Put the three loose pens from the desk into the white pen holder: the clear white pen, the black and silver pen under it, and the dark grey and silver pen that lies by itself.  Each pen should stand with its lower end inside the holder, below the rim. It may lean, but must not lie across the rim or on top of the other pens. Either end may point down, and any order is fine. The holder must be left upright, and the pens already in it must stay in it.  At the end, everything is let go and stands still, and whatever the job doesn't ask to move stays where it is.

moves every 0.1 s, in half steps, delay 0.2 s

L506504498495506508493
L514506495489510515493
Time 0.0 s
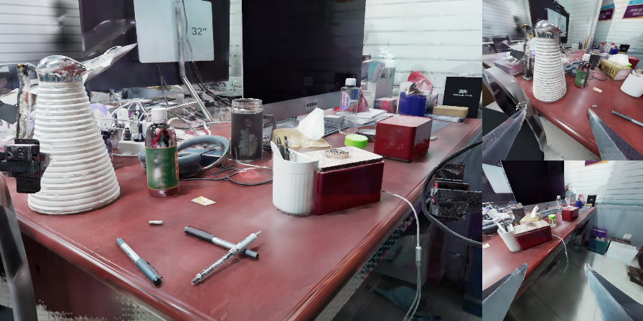C517 R573544366508522597599507490088 L427538379510518598600499490088

L527510492482522530489
L535514489477530542492
L543520485472540556489
L547522482471546565492
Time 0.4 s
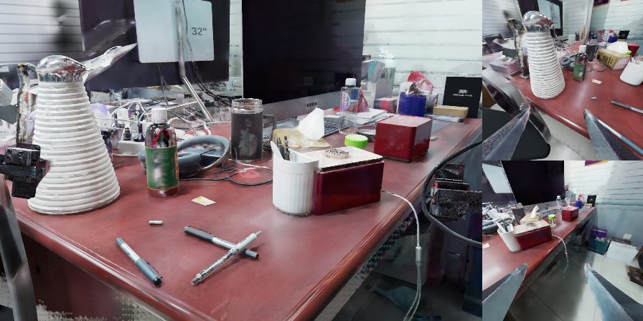C517 R573544366508522597599507490088 L429540378514529595598511482077

L545524482473548568489
L543524483477546568493
L541524483480548570489
L539524483480548570492
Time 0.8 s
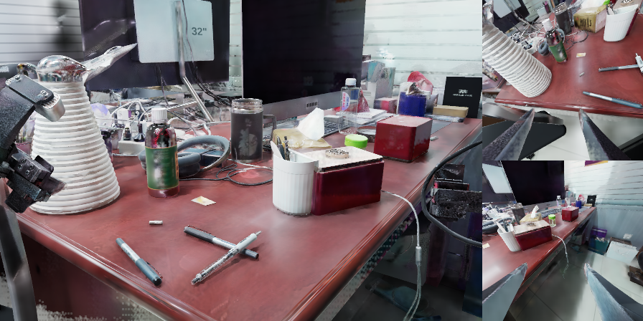C517 R573544366508522597599507490088 L439544375524554581577540450063

L539524483482548570489
L541524483482548570493
L541524481483550568489
L541524481483550568492
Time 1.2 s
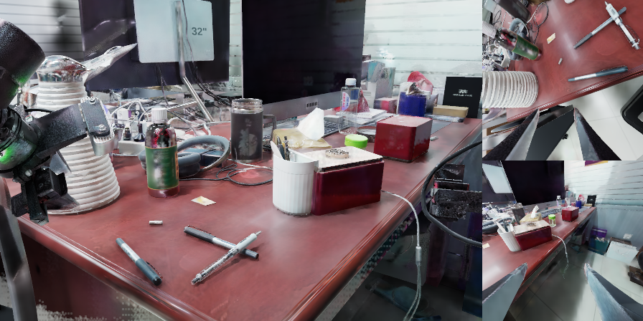C517 R573544366508522597599507490088 L448549372519574564534556425049

L541524481483552568489
L541524481483552568492
L543526481483552566493
L542528479483554566500
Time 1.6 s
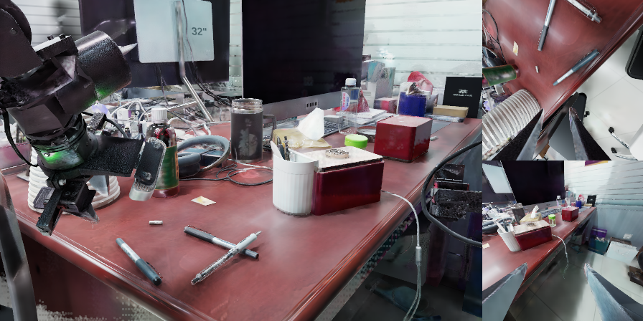C517 R573544366508522597599507490088 L457554369503586550482550415035

L540526479483552560500
L539526481483548558500
L533522483486540547500
L525520484489534539500
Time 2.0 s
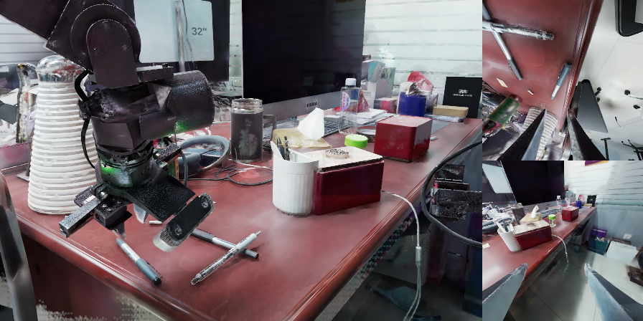C517 R573544366508522597599507490088 L468559365484589542439525425031

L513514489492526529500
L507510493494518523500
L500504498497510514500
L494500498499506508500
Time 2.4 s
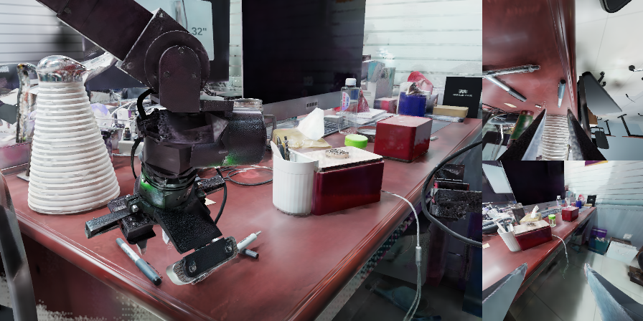C517 R573544366508522597599507490088 L474564363474588541422506437031

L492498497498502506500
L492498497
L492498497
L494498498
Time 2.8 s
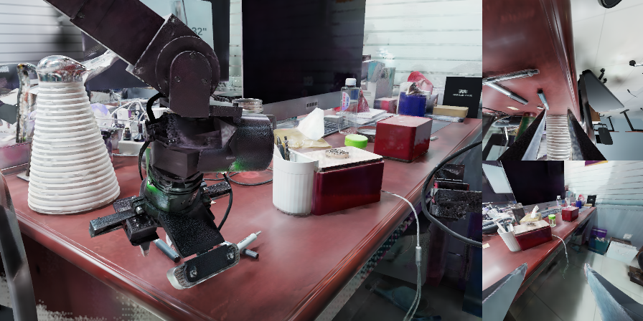C517 R573544366508522597599507490088 L474564363472587541420503440031

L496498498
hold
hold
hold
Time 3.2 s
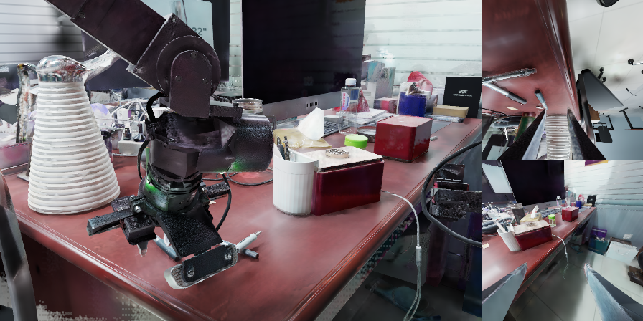C517 R573544366508522597599507490088 L474564363471587540420501440031

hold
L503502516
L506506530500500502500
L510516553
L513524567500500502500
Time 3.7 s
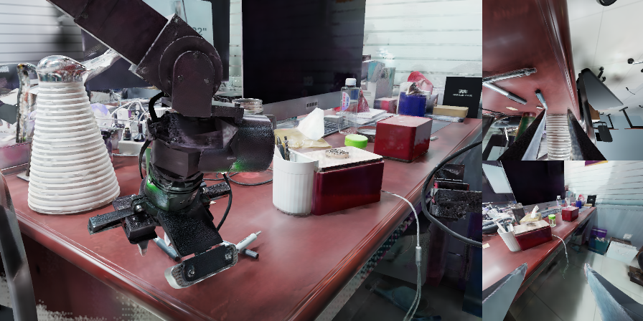C517 R573544366508522597599507490088 L474564364470587540420500440031

L509530561
L504534548500500500500
L498530528
L497526518
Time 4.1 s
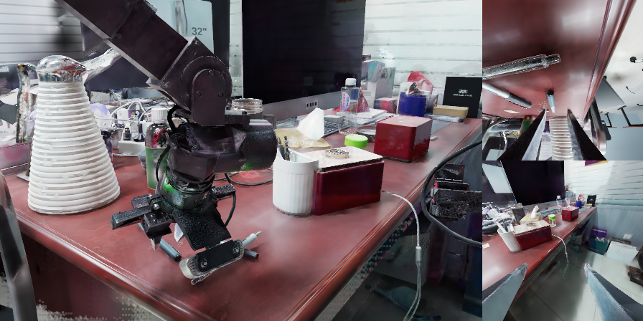C517 R573544366508522597599507490088 L475569375468586539421499439031

L497520512
L497516510
L498510506500502498490
L498510500498500498490
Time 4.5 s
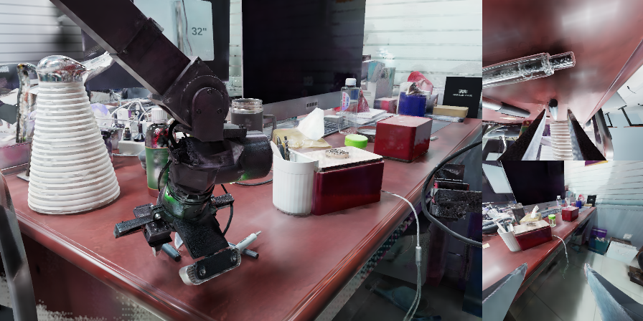C517 R573544366508522597599507490088 L474573378468586540421499439031

L498510496496500500494
L495510492
L495508492
L495508492494500500500
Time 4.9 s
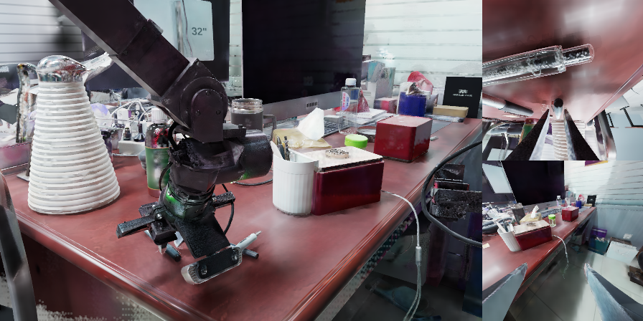C517 R573544366508522597599507490088 L475573380469585542420501439021

L495508492494500500480
L495508492494500500480
L497508492494500500488
L497508492494500500488
L497508492494500500488
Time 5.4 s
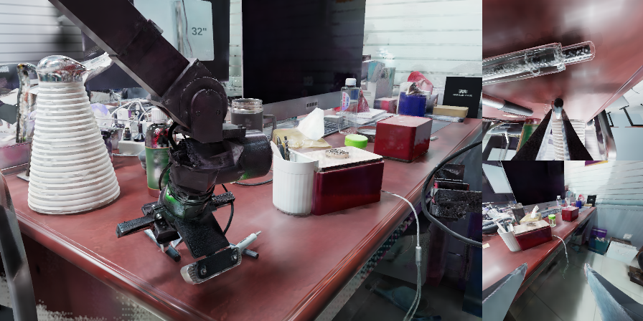C517 R573544366508522597599507490088 L474573380469585542420501440013

L498494494495492490490
L500480494497486482490
L510454501499472466490
L527430516506464453490
L541408535511452443490
L548400544511444439490
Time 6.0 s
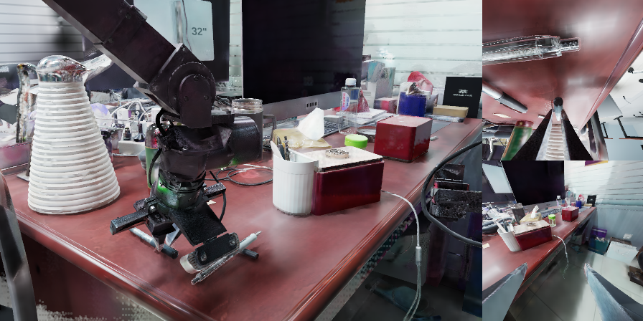C517 R573544366508522597599507490088 L474569378478592533431509428013

L552398546507438437490
L552400546505436437490
L554404550503434440490
L556406554501432440490
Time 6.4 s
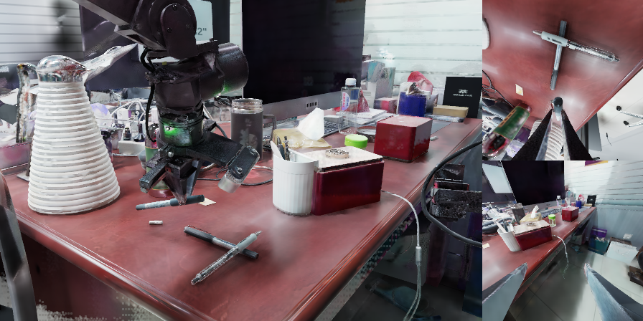C517 R573544366508522597599507490088 L482554385499595530463528411013

L559410555501430440490
L559414557499430442490
L563414565501428442490
L568414569503428440490
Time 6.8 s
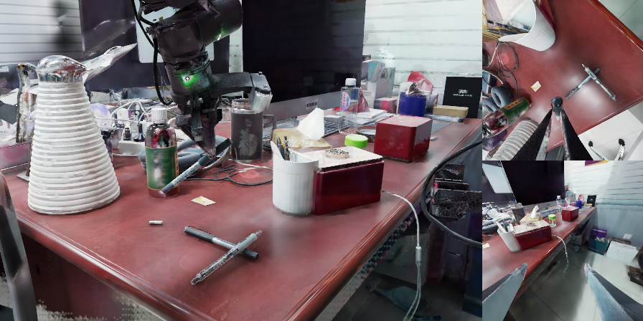C517 R573544366508522597599507490088 L493538394522592532520528406013

L572420576505430437490
L575422580507430435490
L573434582509434437490
L567440581509440439490
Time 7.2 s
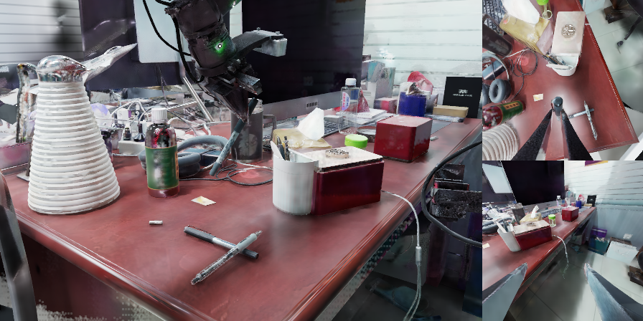C517 R573544366508522597599507490088 L505529406537583542564511424013

L558452574512450447490
L549458566512458453490
L536464551513470465490
L527466540514478471490
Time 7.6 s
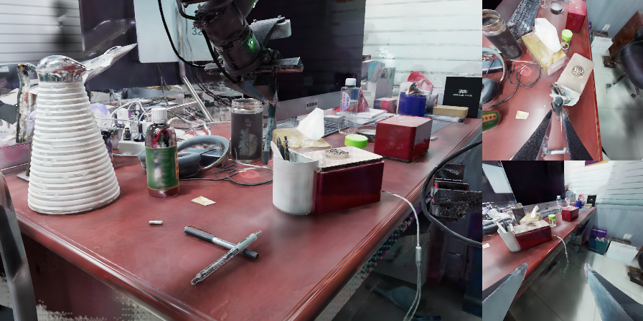C517 R573544366508522597599507490088 L514527416544572553583491444013

L516462527513484481490
L509464517511490487490
L507462513511494491490
L507460513513494491490
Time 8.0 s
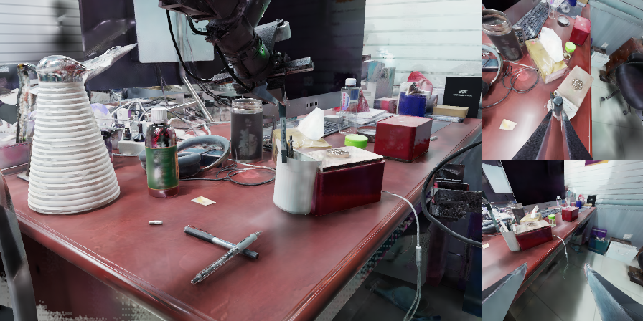C517 R573544366508522597599507490088 L518528421546567558587482453013

L507460513513494491490
L507460513513494491490
L505466512509496491490
L503472508507496493490
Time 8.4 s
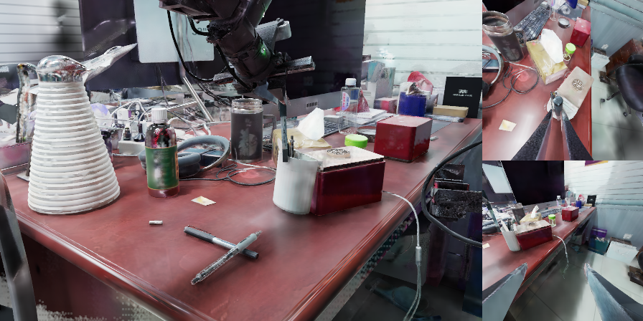C517 R573544366508522597599507490088 L518527421546566560587482454013

L502478504506498496490
L502486502
L502494500
L498504498
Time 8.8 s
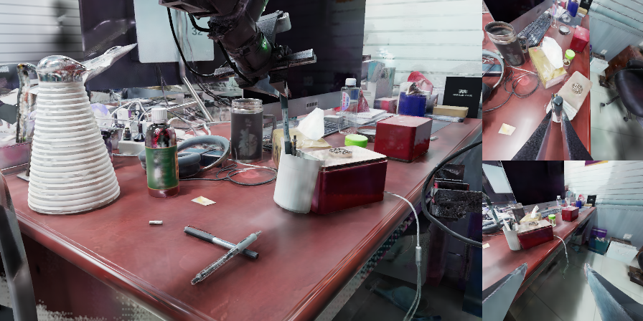C517 R573544366508522597599507490088 L519523423547561564587481454013

L496508496
L496508496
L498506498
L498506498
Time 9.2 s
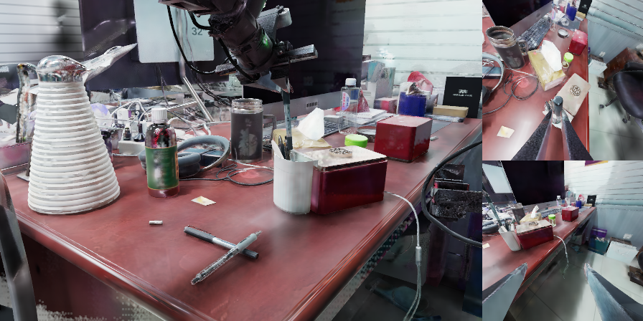C517 R573544366508522597599507490088 L519522423547561564587481454013

L498504498
hold
hold
L506516500
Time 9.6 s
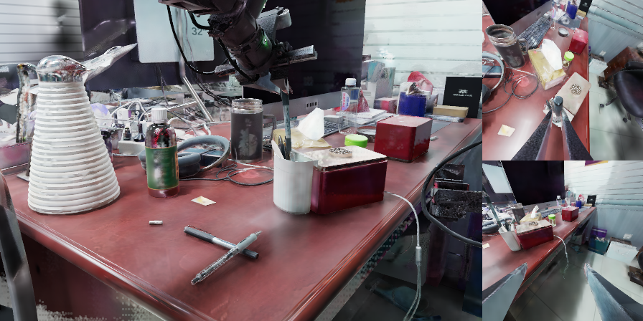C517 R573544366508522597599507490088 L519523422547562563587481454013

L510530499502498498490
L512548497
L511558493
L511556493
L511550493
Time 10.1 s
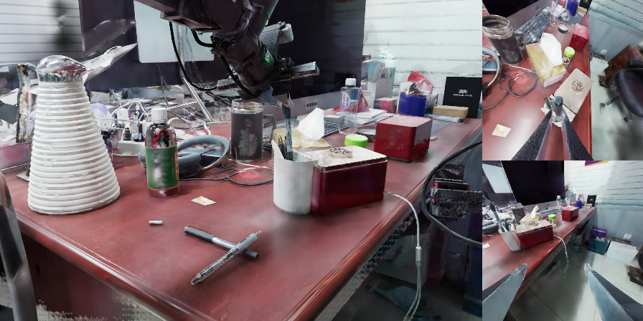C517 R573544366508522597599507490088 L520531421546562563587481455013

L510540497
L508534499
L506526502
L504522500
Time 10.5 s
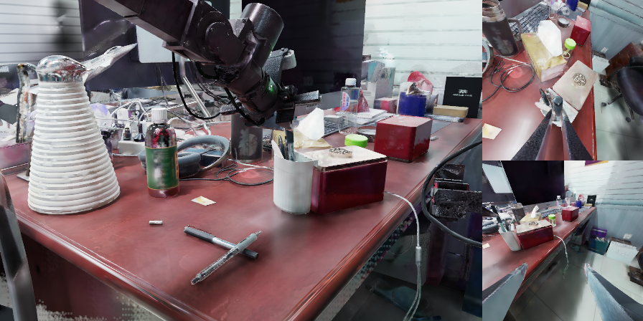C517 R573544366508522597599507490088 L521539419547561564587481454013

L504520500
L504520500
L504514502
L502510502
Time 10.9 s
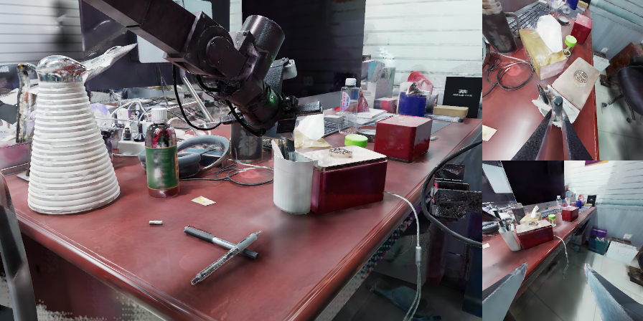C517 R573544366508522597599507490088 L522542418547561564587481455013

L502506504
L500506504
L500504504
L500504504
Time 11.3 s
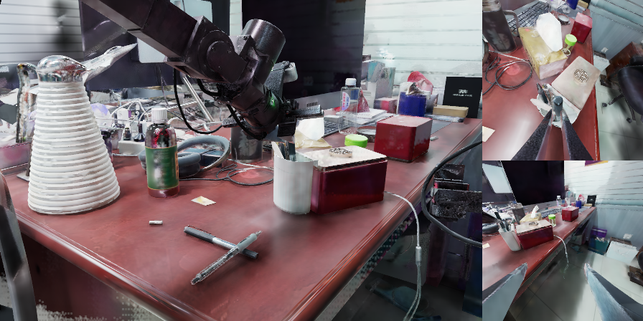C517 R573544366508522597599507490088 L522543418547561564587481454013

L500504502
hold
hold
hold
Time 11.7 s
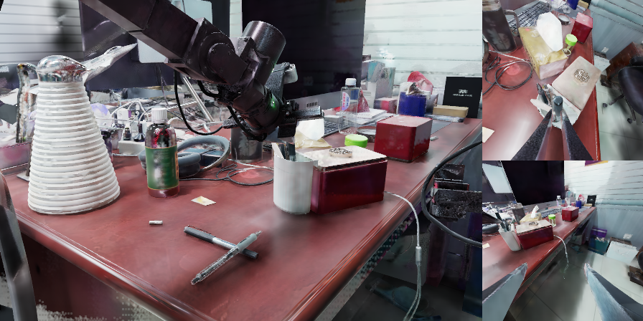C517 R573544366508522597599507490088 L522544418547561564587481455013

hold
L500502500500500500514
L500502500500500500514
L500500500500500500511
hold
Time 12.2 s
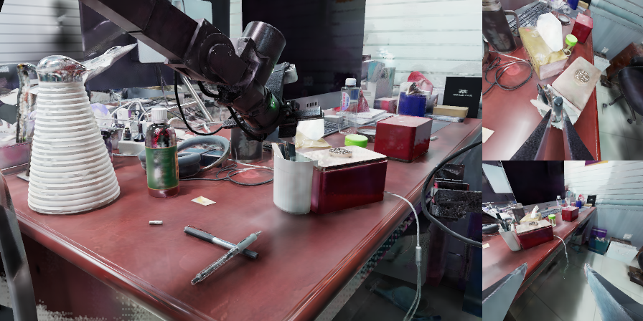C517 R573544366508522597599507490088 L522544418547561564587481455020

hold
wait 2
L493490491498502502500
L484480479
L466478453496506506500
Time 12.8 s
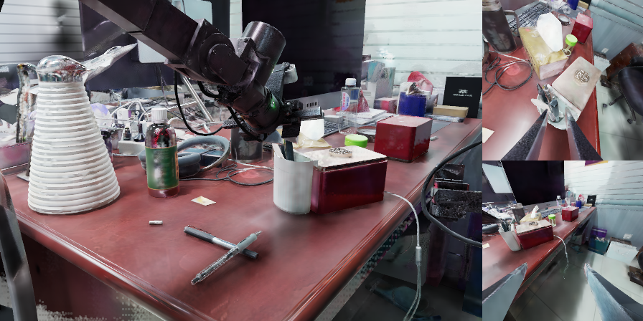C517 R573544366508522597599507490088 L522544418547561564587481455026

L454478431499508508500
L443504410495512516505
L438526399494516523505
L435542393492518525500
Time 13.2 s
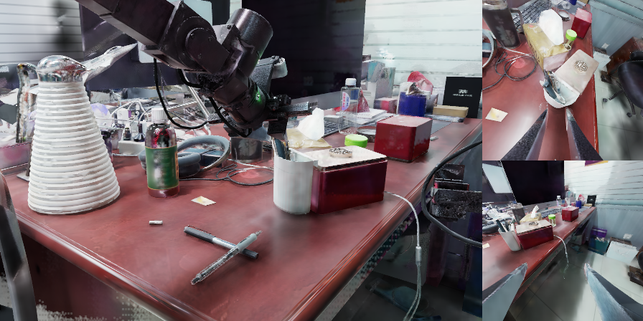C517 R573544366508522597599507490088 L515541409546564562587483453027

L435548395494518525500
L440552396494516523500
L442554398494516521500
L446550408495514516500
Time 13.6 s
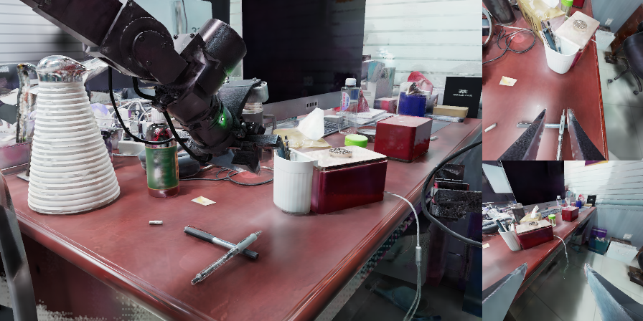C517 R573544366508522597599507490088 L503549388542573553583493444030

L451548416497512512500
L461540433499508508500
L472532446498506504500
L483522467
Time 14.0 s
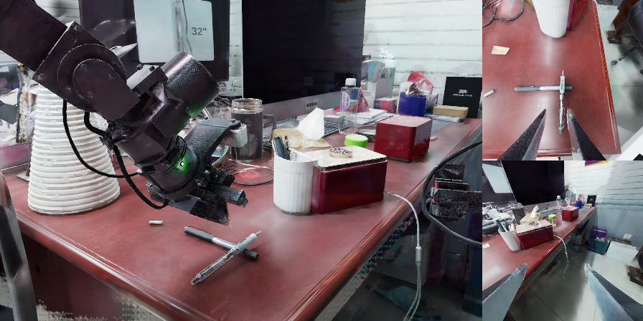C517 R573544366508522597599507490088 L492560368539580546577500436030

L488518477
L495508490
hold
hold
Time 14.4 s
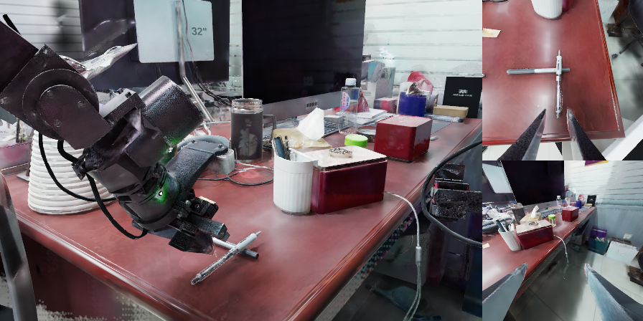C517 R573544366508522597599507490088 L489564363539580545576500435030

hold
hold
L504516504
L509530509
L511538513
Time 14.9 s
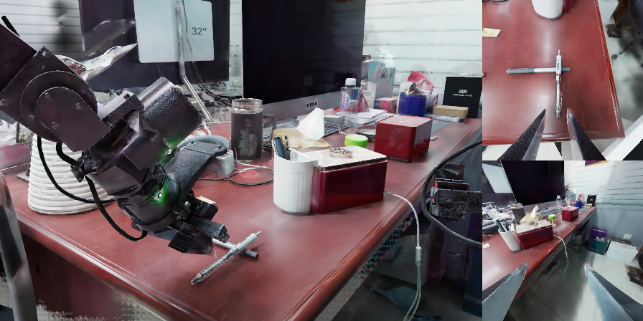C517 R573544366508522597599507490088 L489564363539580546576500435030

L513534515498500500500
L513524511
L511516507
L511510507500502500496
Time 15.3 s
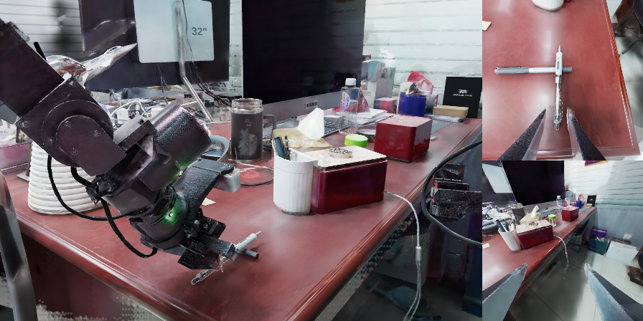C517 R573544366508522597599507490088 L491571365538580546577500436030

L511510507
L506508504500502500491
L504502502500502498493
hold
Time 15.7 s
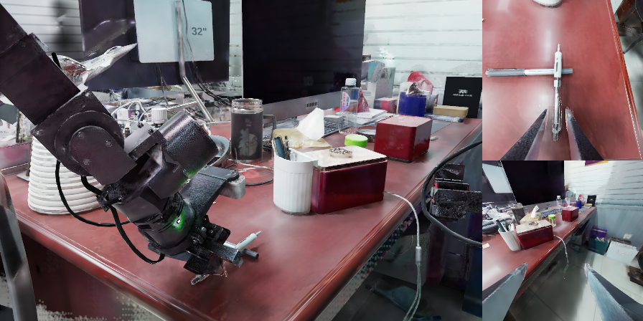C517 R573544366508522597599507490088 L492573367538580546577500436026

hold
L500504498
L500504498
L500502498500502502480
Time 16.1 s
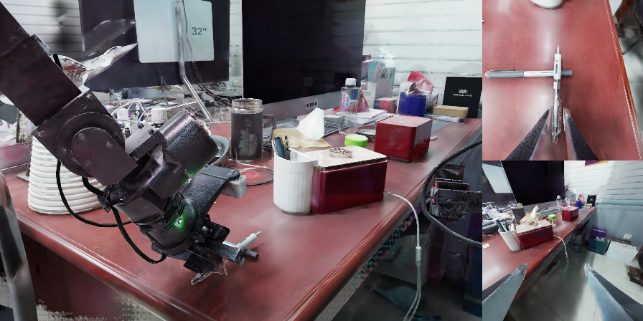C517 R573544366508522597599507490088 L493573367539580546577500436021

L500502498500500502480
L498502500500500502490
L498502500500500500490
L498502500500500500490
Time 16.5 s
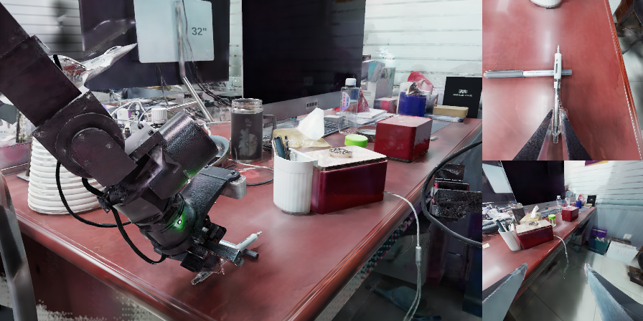C517 R573544366508522597599507490088 L493573367539580546577500436011

L500486502503508508490
L500472504507518513490
L503446516516534523490
L506426526520546530490
L511410537525558538490
L512404545528568546490
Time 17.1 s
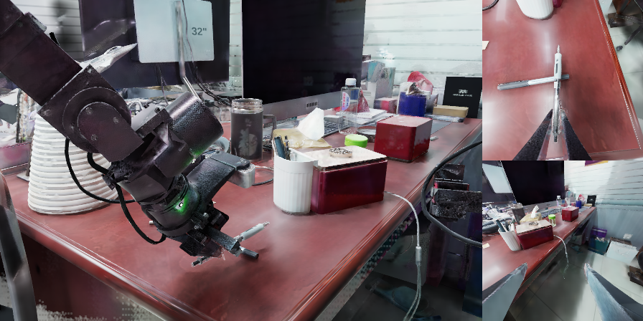C517 R573544366508522597599507490088 L494564370537581546563514424011

L514404551532572550490
L516408555532572552490
L519416559535570555490
L519416563537568555490
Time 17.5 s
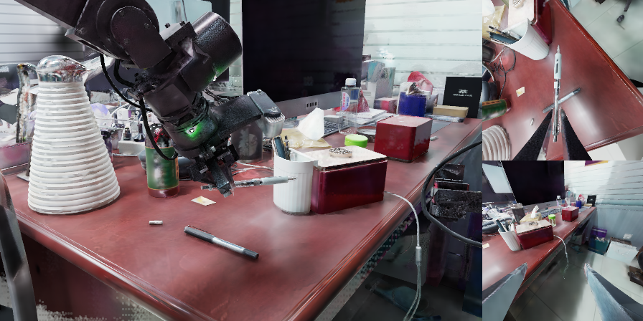C517 R573544366508522597599507490088 L498547379534581547526540412011

L519424567539566555490
L522430568539564557490
L526440568541560559490
L526444568541558561490
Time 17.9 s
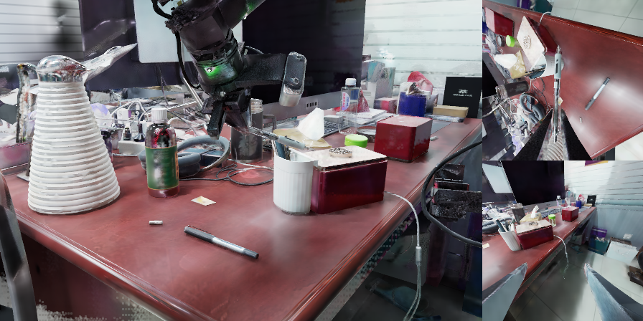C517 R573544366508522597599507490088 L504531393528580553473559424011

L528452568541554563490
L528458570541552565490
L525472566539546563490
L523480560537540561490
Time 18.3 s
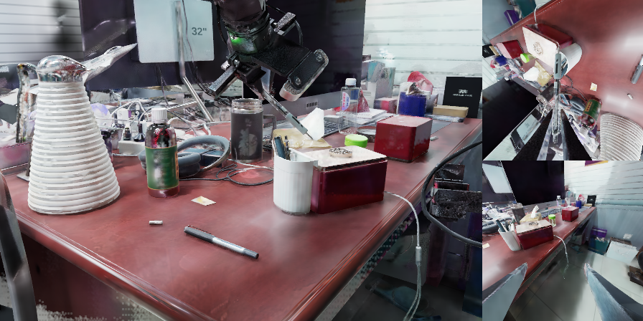C517 R573544366508522597599507490088 L511521406520574564429556458011

L520488549532532552490
L519490541527526542490
L516490529520518530490
L512490521516512521490
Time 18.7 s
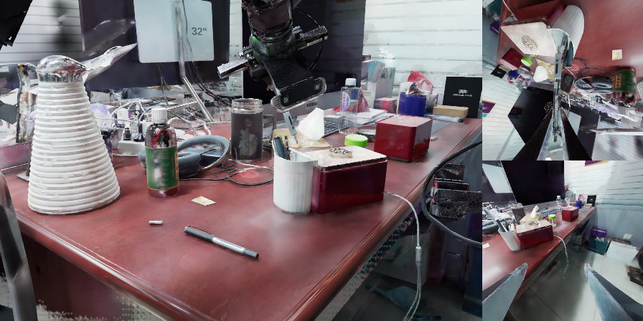C517 R573544366508522597599507490088 L515520417512566575406531487011

L505490510509506511490
L502488504
L500488502
L500490500
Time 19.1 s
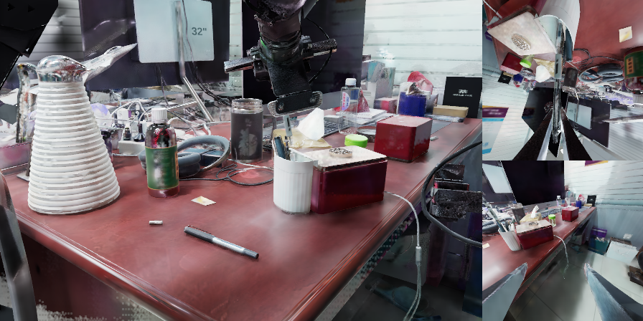C517 R573544366508522597599507490088 L517520420509562578402519497011

L500492500
L498494500
L498496500
hold
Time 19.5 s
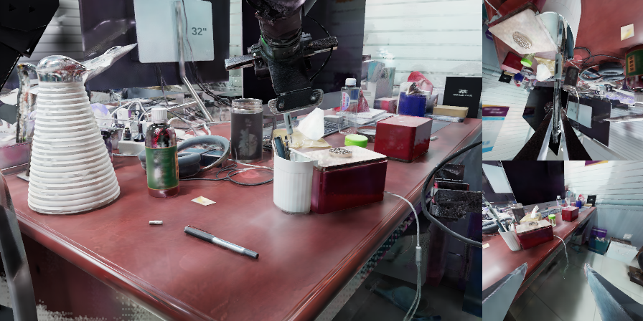C517 R573544366508522597599507490088 L517519421510561579402519497011

hold
L502516498498498498490
L504534496494498498490
L509552493494498496490
L515564491496500496490
L519566490
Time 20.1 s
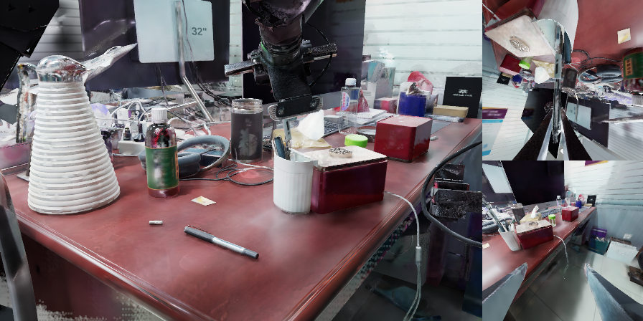C517 R573544366508522597599507490088 L517523420508562578402518495011

L521558492
L518544497500500494490
L514536497
L510526499
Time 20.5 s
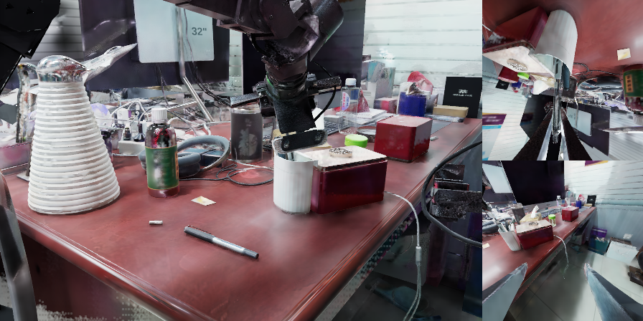C517 R573544366508522597599507490088 L519535418508564577402518496011

L510522499
L508522499
L506520498
L504514498
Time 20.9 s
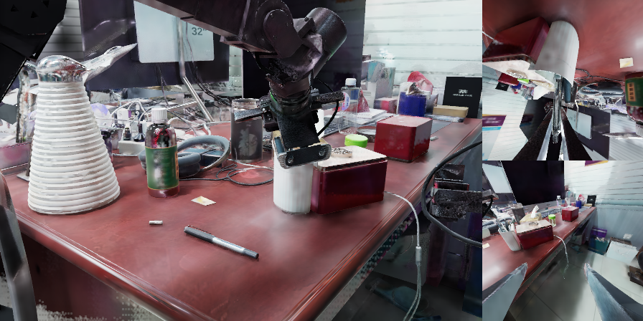C517 R573544366508522597599507490088 L521539418509564577402519496011

L504506500
L502504502
L502504502
hold
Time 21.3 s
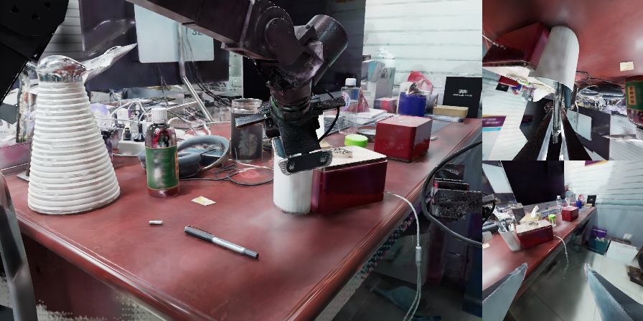C517 R573544366508522597599507490088 L521541417509564577402519496011

hold
hold
hold
hold
L500500500500500500516
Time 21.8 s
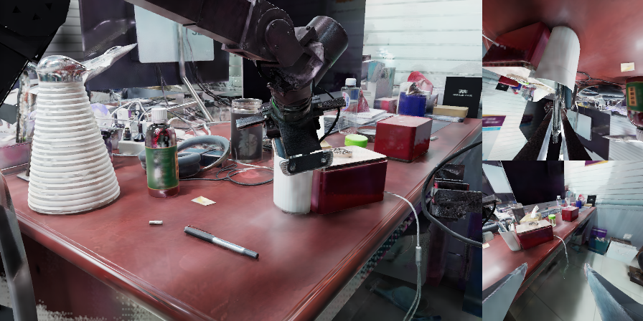C517 R573544366508522597599507490088 L521541417509564577402520495011

L500500500500500500516
L500500500500500500512
hold
hold
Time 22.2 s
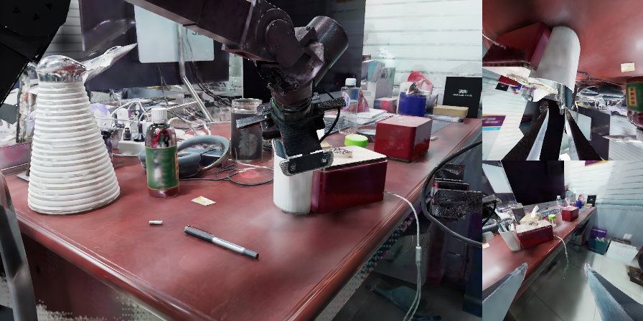C517 R573544366508522597599507490088 L521541417509564577402520495025

hold
hold
L499490484491500493500
L497480466481502487500
L482488431458500479500
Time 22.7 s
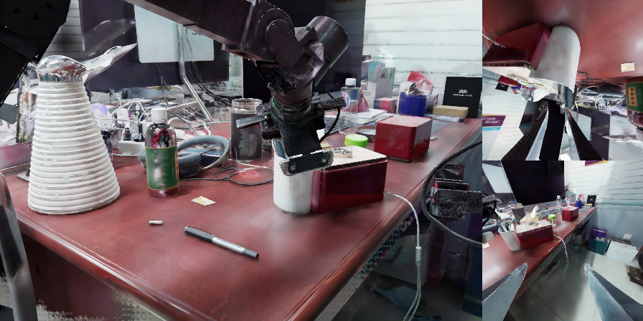C517 R573544366508522597599507490088 L522542417510564576402521495026

L468496406443494470500
L442530406428480472505
L423558416418470474505
L405570435416460481505
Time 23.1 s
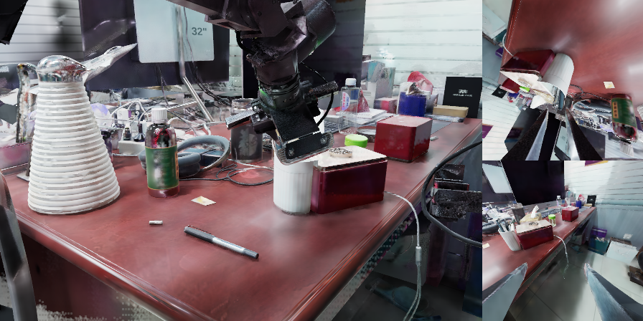C517 R573544366508522597599507490088 L518541405518580557406532486027

L403566446418456482500
L412558459424456484500
L417554467429458486500
L432544473439464489500
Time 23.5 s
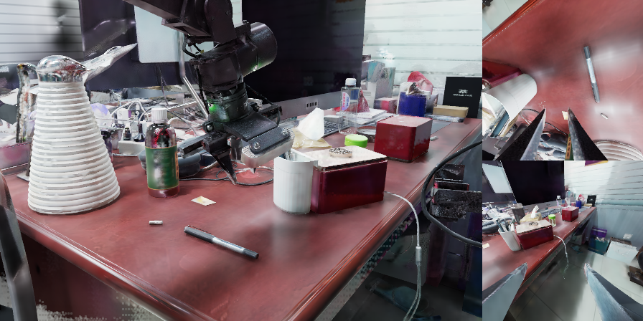C517 R573544366508522597599507490088 L500554395519597517419526447032

L442540477447468492500
L464528477461478493500
L478520480471484494500
L493508485482494495500
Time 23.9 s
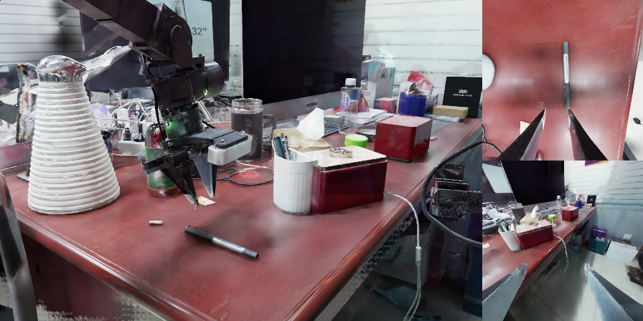C517 R573544366508522597599507490088 L486562393524596489437507423032

L499502486488498497500
L503498488494500496500
L503496490494500496500
L503496490
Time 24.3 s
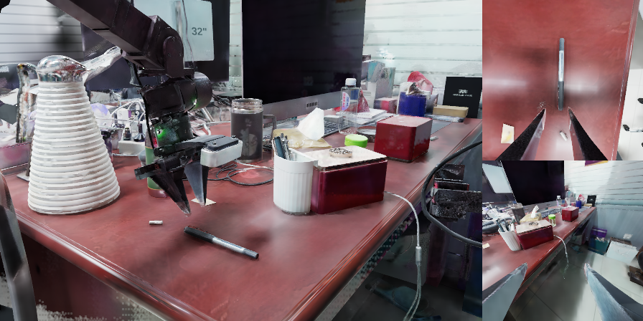C517 R573544366508522597599507490088 L484565392526595483441502419032

L503496490
L501496492
L500498496
hold
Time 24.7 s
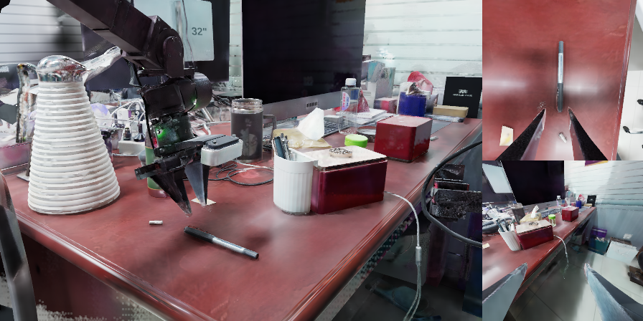C517 R573544366508522597599507490088 L484564391527594481441501419032

hold
hold
L504514496
L505530492
L507538491498500500500
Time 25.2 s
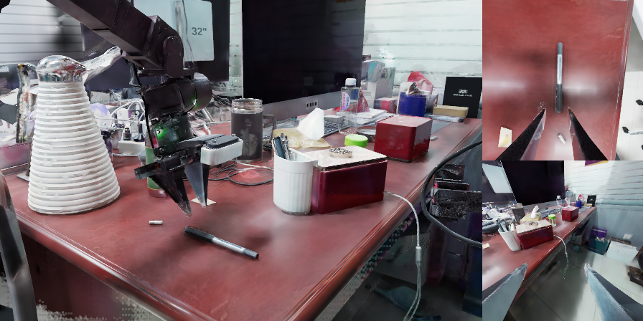C517 R573544366508522597599507490088 L484564391528594480441501419032

L511538493
L510530495500500500496
L508522495
L506518498500500500495
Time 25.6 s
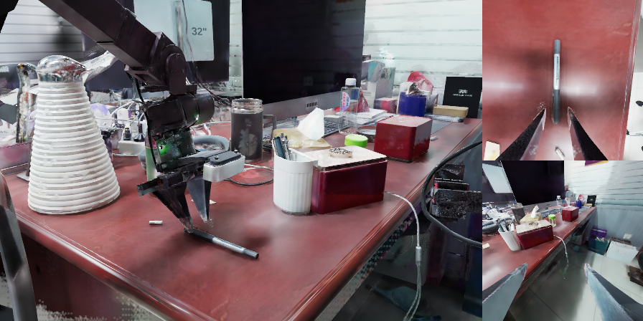C517 R573544366508522597599507490088 L485570389527594479441499419032

L506518498
L504512498500500500492
L502506498500500500493
L502504500
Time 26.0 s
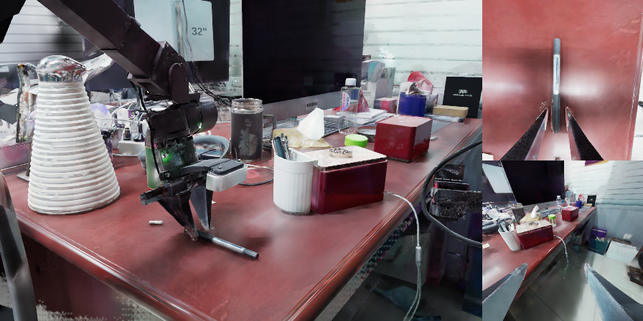C517 R573544366508522597599507490088 L486573389527594479441499420025

hold
hold
hold
L500502498500500500480
L500502498500500500480
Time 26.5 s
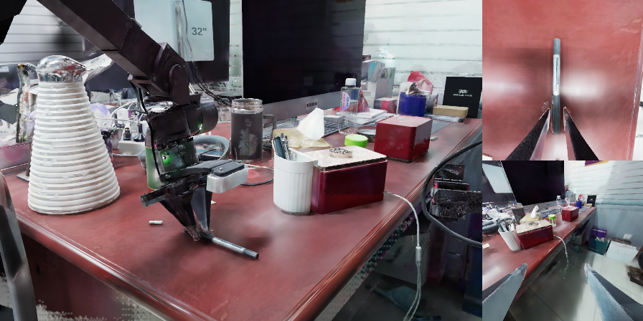C517 R573544366508522597599507490088 L486573388527594479441500419021

L500502500500500500489
L500502500500500500489
L500502500500500500489
L500482500508504499490
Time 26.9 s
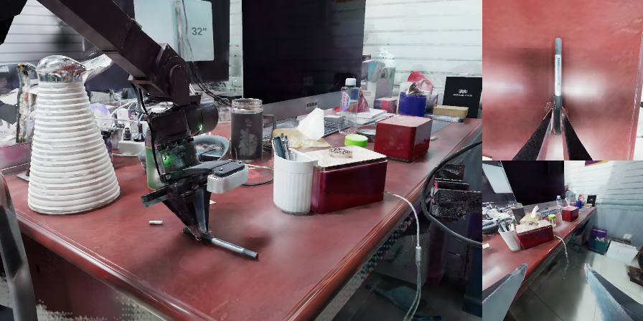C517 R573544366508522597599507490088 L486574388528594479441500419012

L502464502518510497490
L511428509535518491490
L518400521549526488490
L530380530563532489490
L539372537571534490490
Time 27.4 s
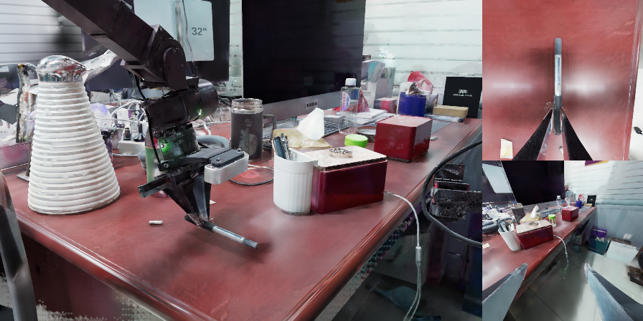C517 R573544366508522597599507490088 L488565388530595490435512425012

L550372546580534496490
L554374552586532499490
L557386556589530507490
L557390562589528513490
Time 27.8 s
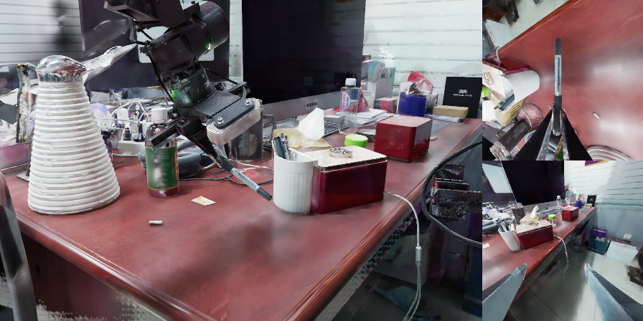C517 R573544366508522597599507490088 L496543394537590524423544454012

L562400567590524521490
L564406569588520527490
L564430567581516534490
L559446565573514536490
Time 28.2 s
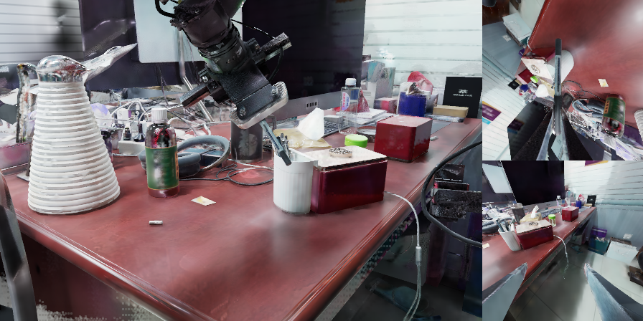C517 R573544366508522597599507490088 L511524404538567564412547502012

L549464558561510533490
L538476551553506530490
L525482538540502521490
L516484529529500514490
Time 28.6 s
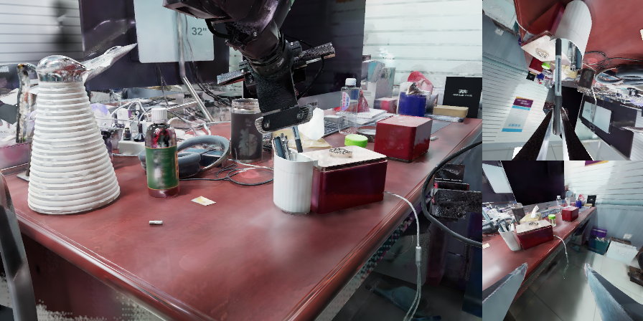C517 R573544366508522597599507490088 L521521414532548582405521525012

L505480518519498507490
L499482510512496501490
L496480506508496497490
L496484506506496498490
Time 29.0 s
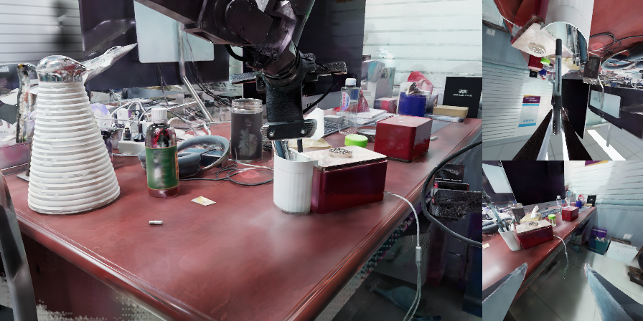C517 R573544366508522597599507490088 L524522416531542585405512528012

L494484506506496498490
L494484506506496498490
L494486504
L496490502
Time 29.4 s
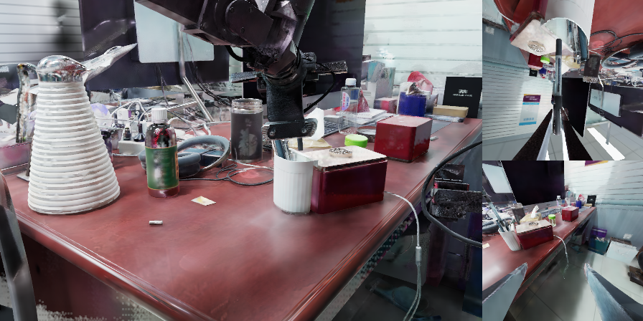C517 R573544366508522597599507490088 L524521417531540586405512528012

L498492502
L498494502
L498494502
L500494500
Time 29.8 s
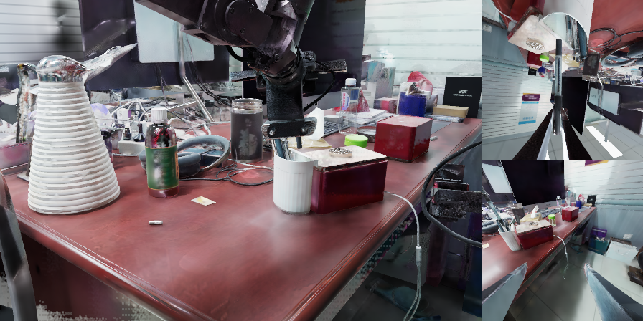C517 R573544366508522597599507490088 L523520417530539587405512527012

hold
hold
hold
L502516502
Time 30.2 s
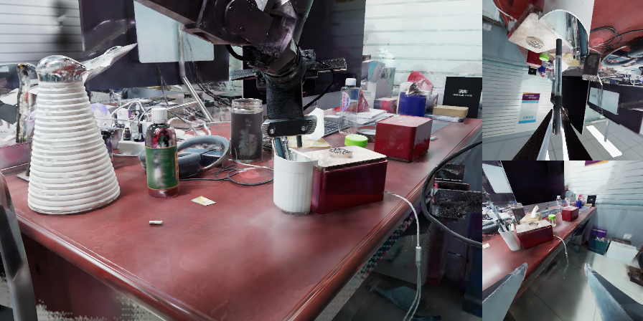C517 R573544366508522597599507490088 L523520417530539587405512527012

L504532502498498498490
L506554500
L508572499
L510574497
L512564495
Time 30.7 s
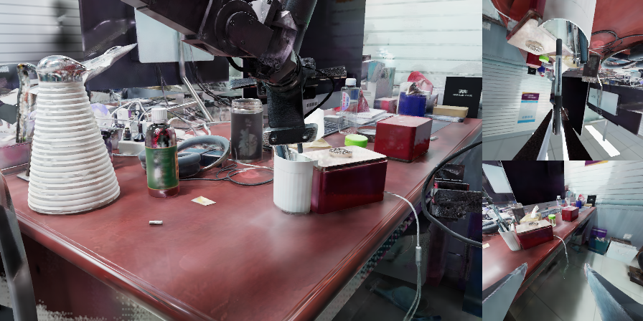C517 R573544366508522597599507490088 L524524417530538587404513527012

L510548495
L508540495
L506534498
L506532496
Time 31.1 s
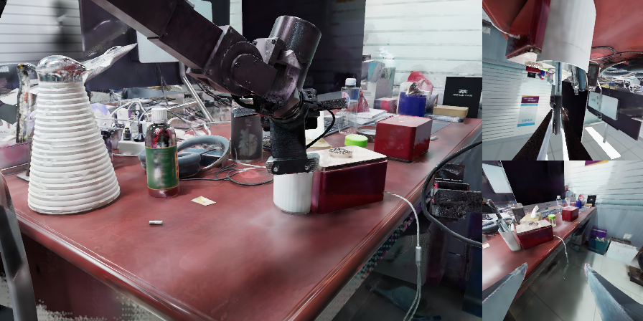C517 R573544366508522597599507490088 L525535417530539587404513527012

L504530496
L504528496
L504522498
L502518498
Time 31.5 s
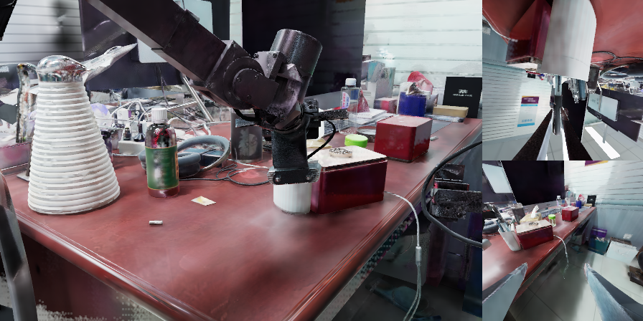C517 R573544366508522597599507490088 L525538417530538588404513527012

L502516496
L502516496
L502514496
L502514498
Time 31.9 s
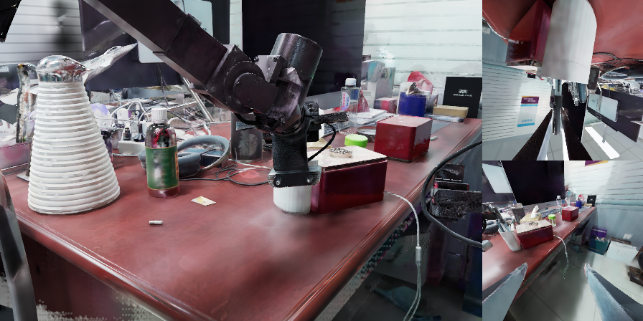C517 R573544366508522597599507490088 L526538417530538588405513527012

L500512498
L500508498
hold
hold
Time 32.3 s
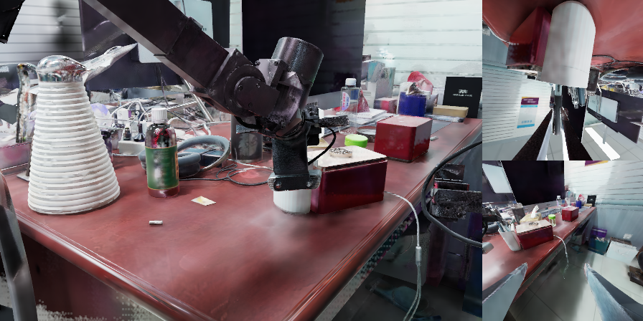C517 R573544366508522597599507490088 L526540416529539587404513526012

hold
hold
L500500500500500498515
L500500500500500498515
L500500500500500500512
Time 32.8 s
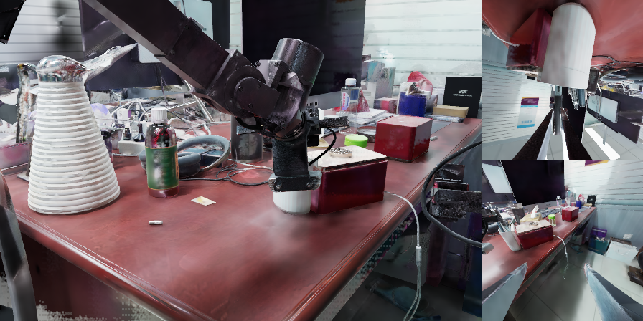C517 R573544366508522597599507490088 L526540416529539587404513526013

hold
hold
hold
hold
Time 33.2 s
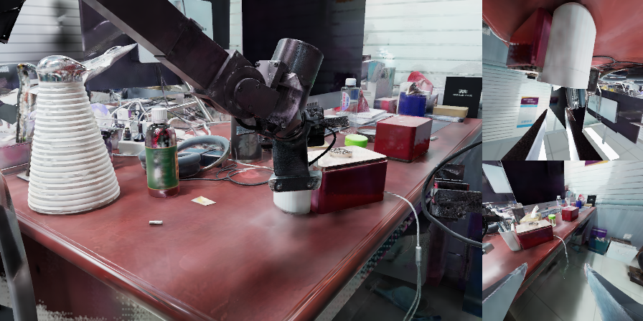C517 R573544366508522597599507490088 L526540416530539587404514526026

L495488486
L490478473502498500500
L476454450502498498507
L465434439502498496507
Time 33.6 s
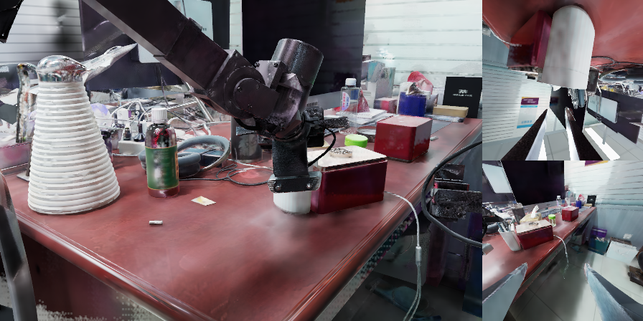C517 R573544366508522597599507490088 L525540415529539587404513526026

L461432443500498498508
L462442451500498500505
L467464465498500502506
L476474474
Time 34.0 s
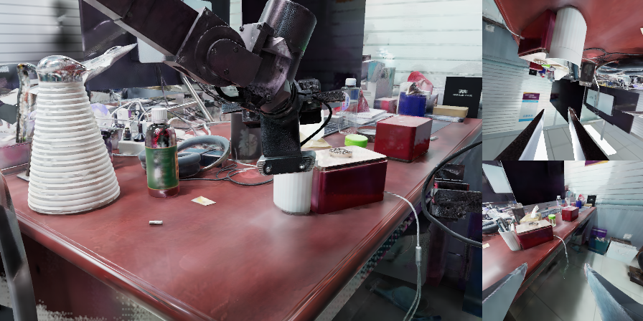C517 R573544366508522597599507490088 L519527403530537588405515526036

L487488487
L494496494
L496500498
hold
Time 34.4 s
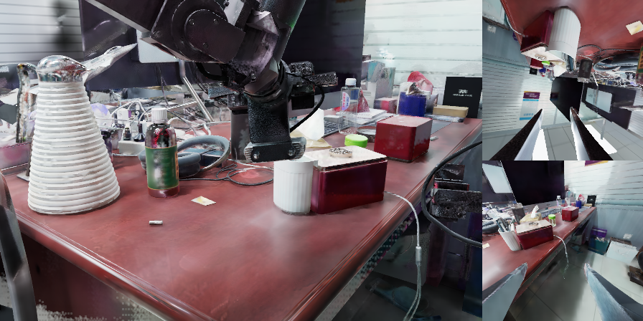C517 R573544366508522597599507490088 L517524400530538587405514527040

hold
hold
hold
hold
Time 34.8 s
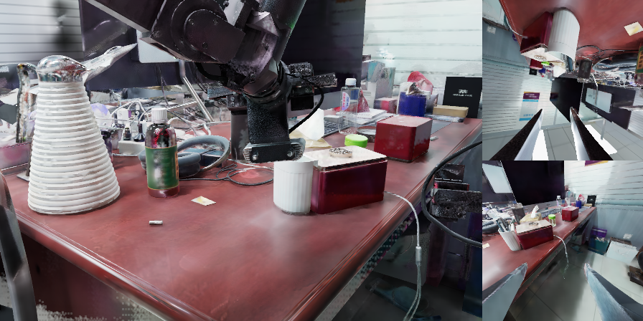C517 R573544366508522597599507490088 L516524400530538587405514527040

hold
hold
hold
hold
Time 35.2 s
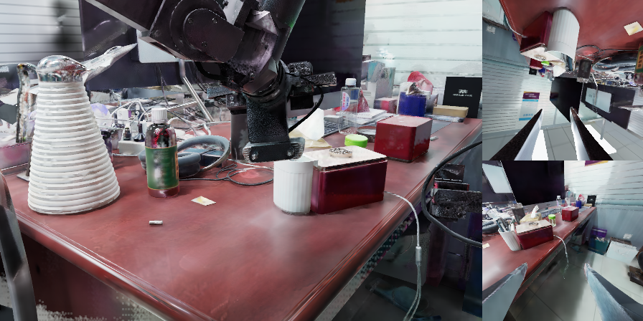C517 R573544366508522597599507490088 L516524400530538587405514526040

hold
hold
hold
hold
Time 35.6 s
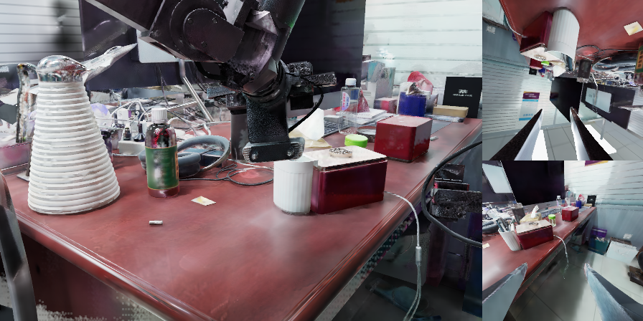C517 R573544366508522597599507490088 L516524400530538587405514526040

hold
hold
hold
hold
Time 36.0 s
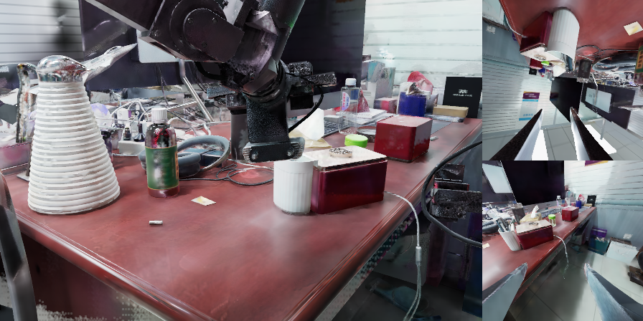C517 R573544366508522597599507490088 L516524400530538587405514526040

done
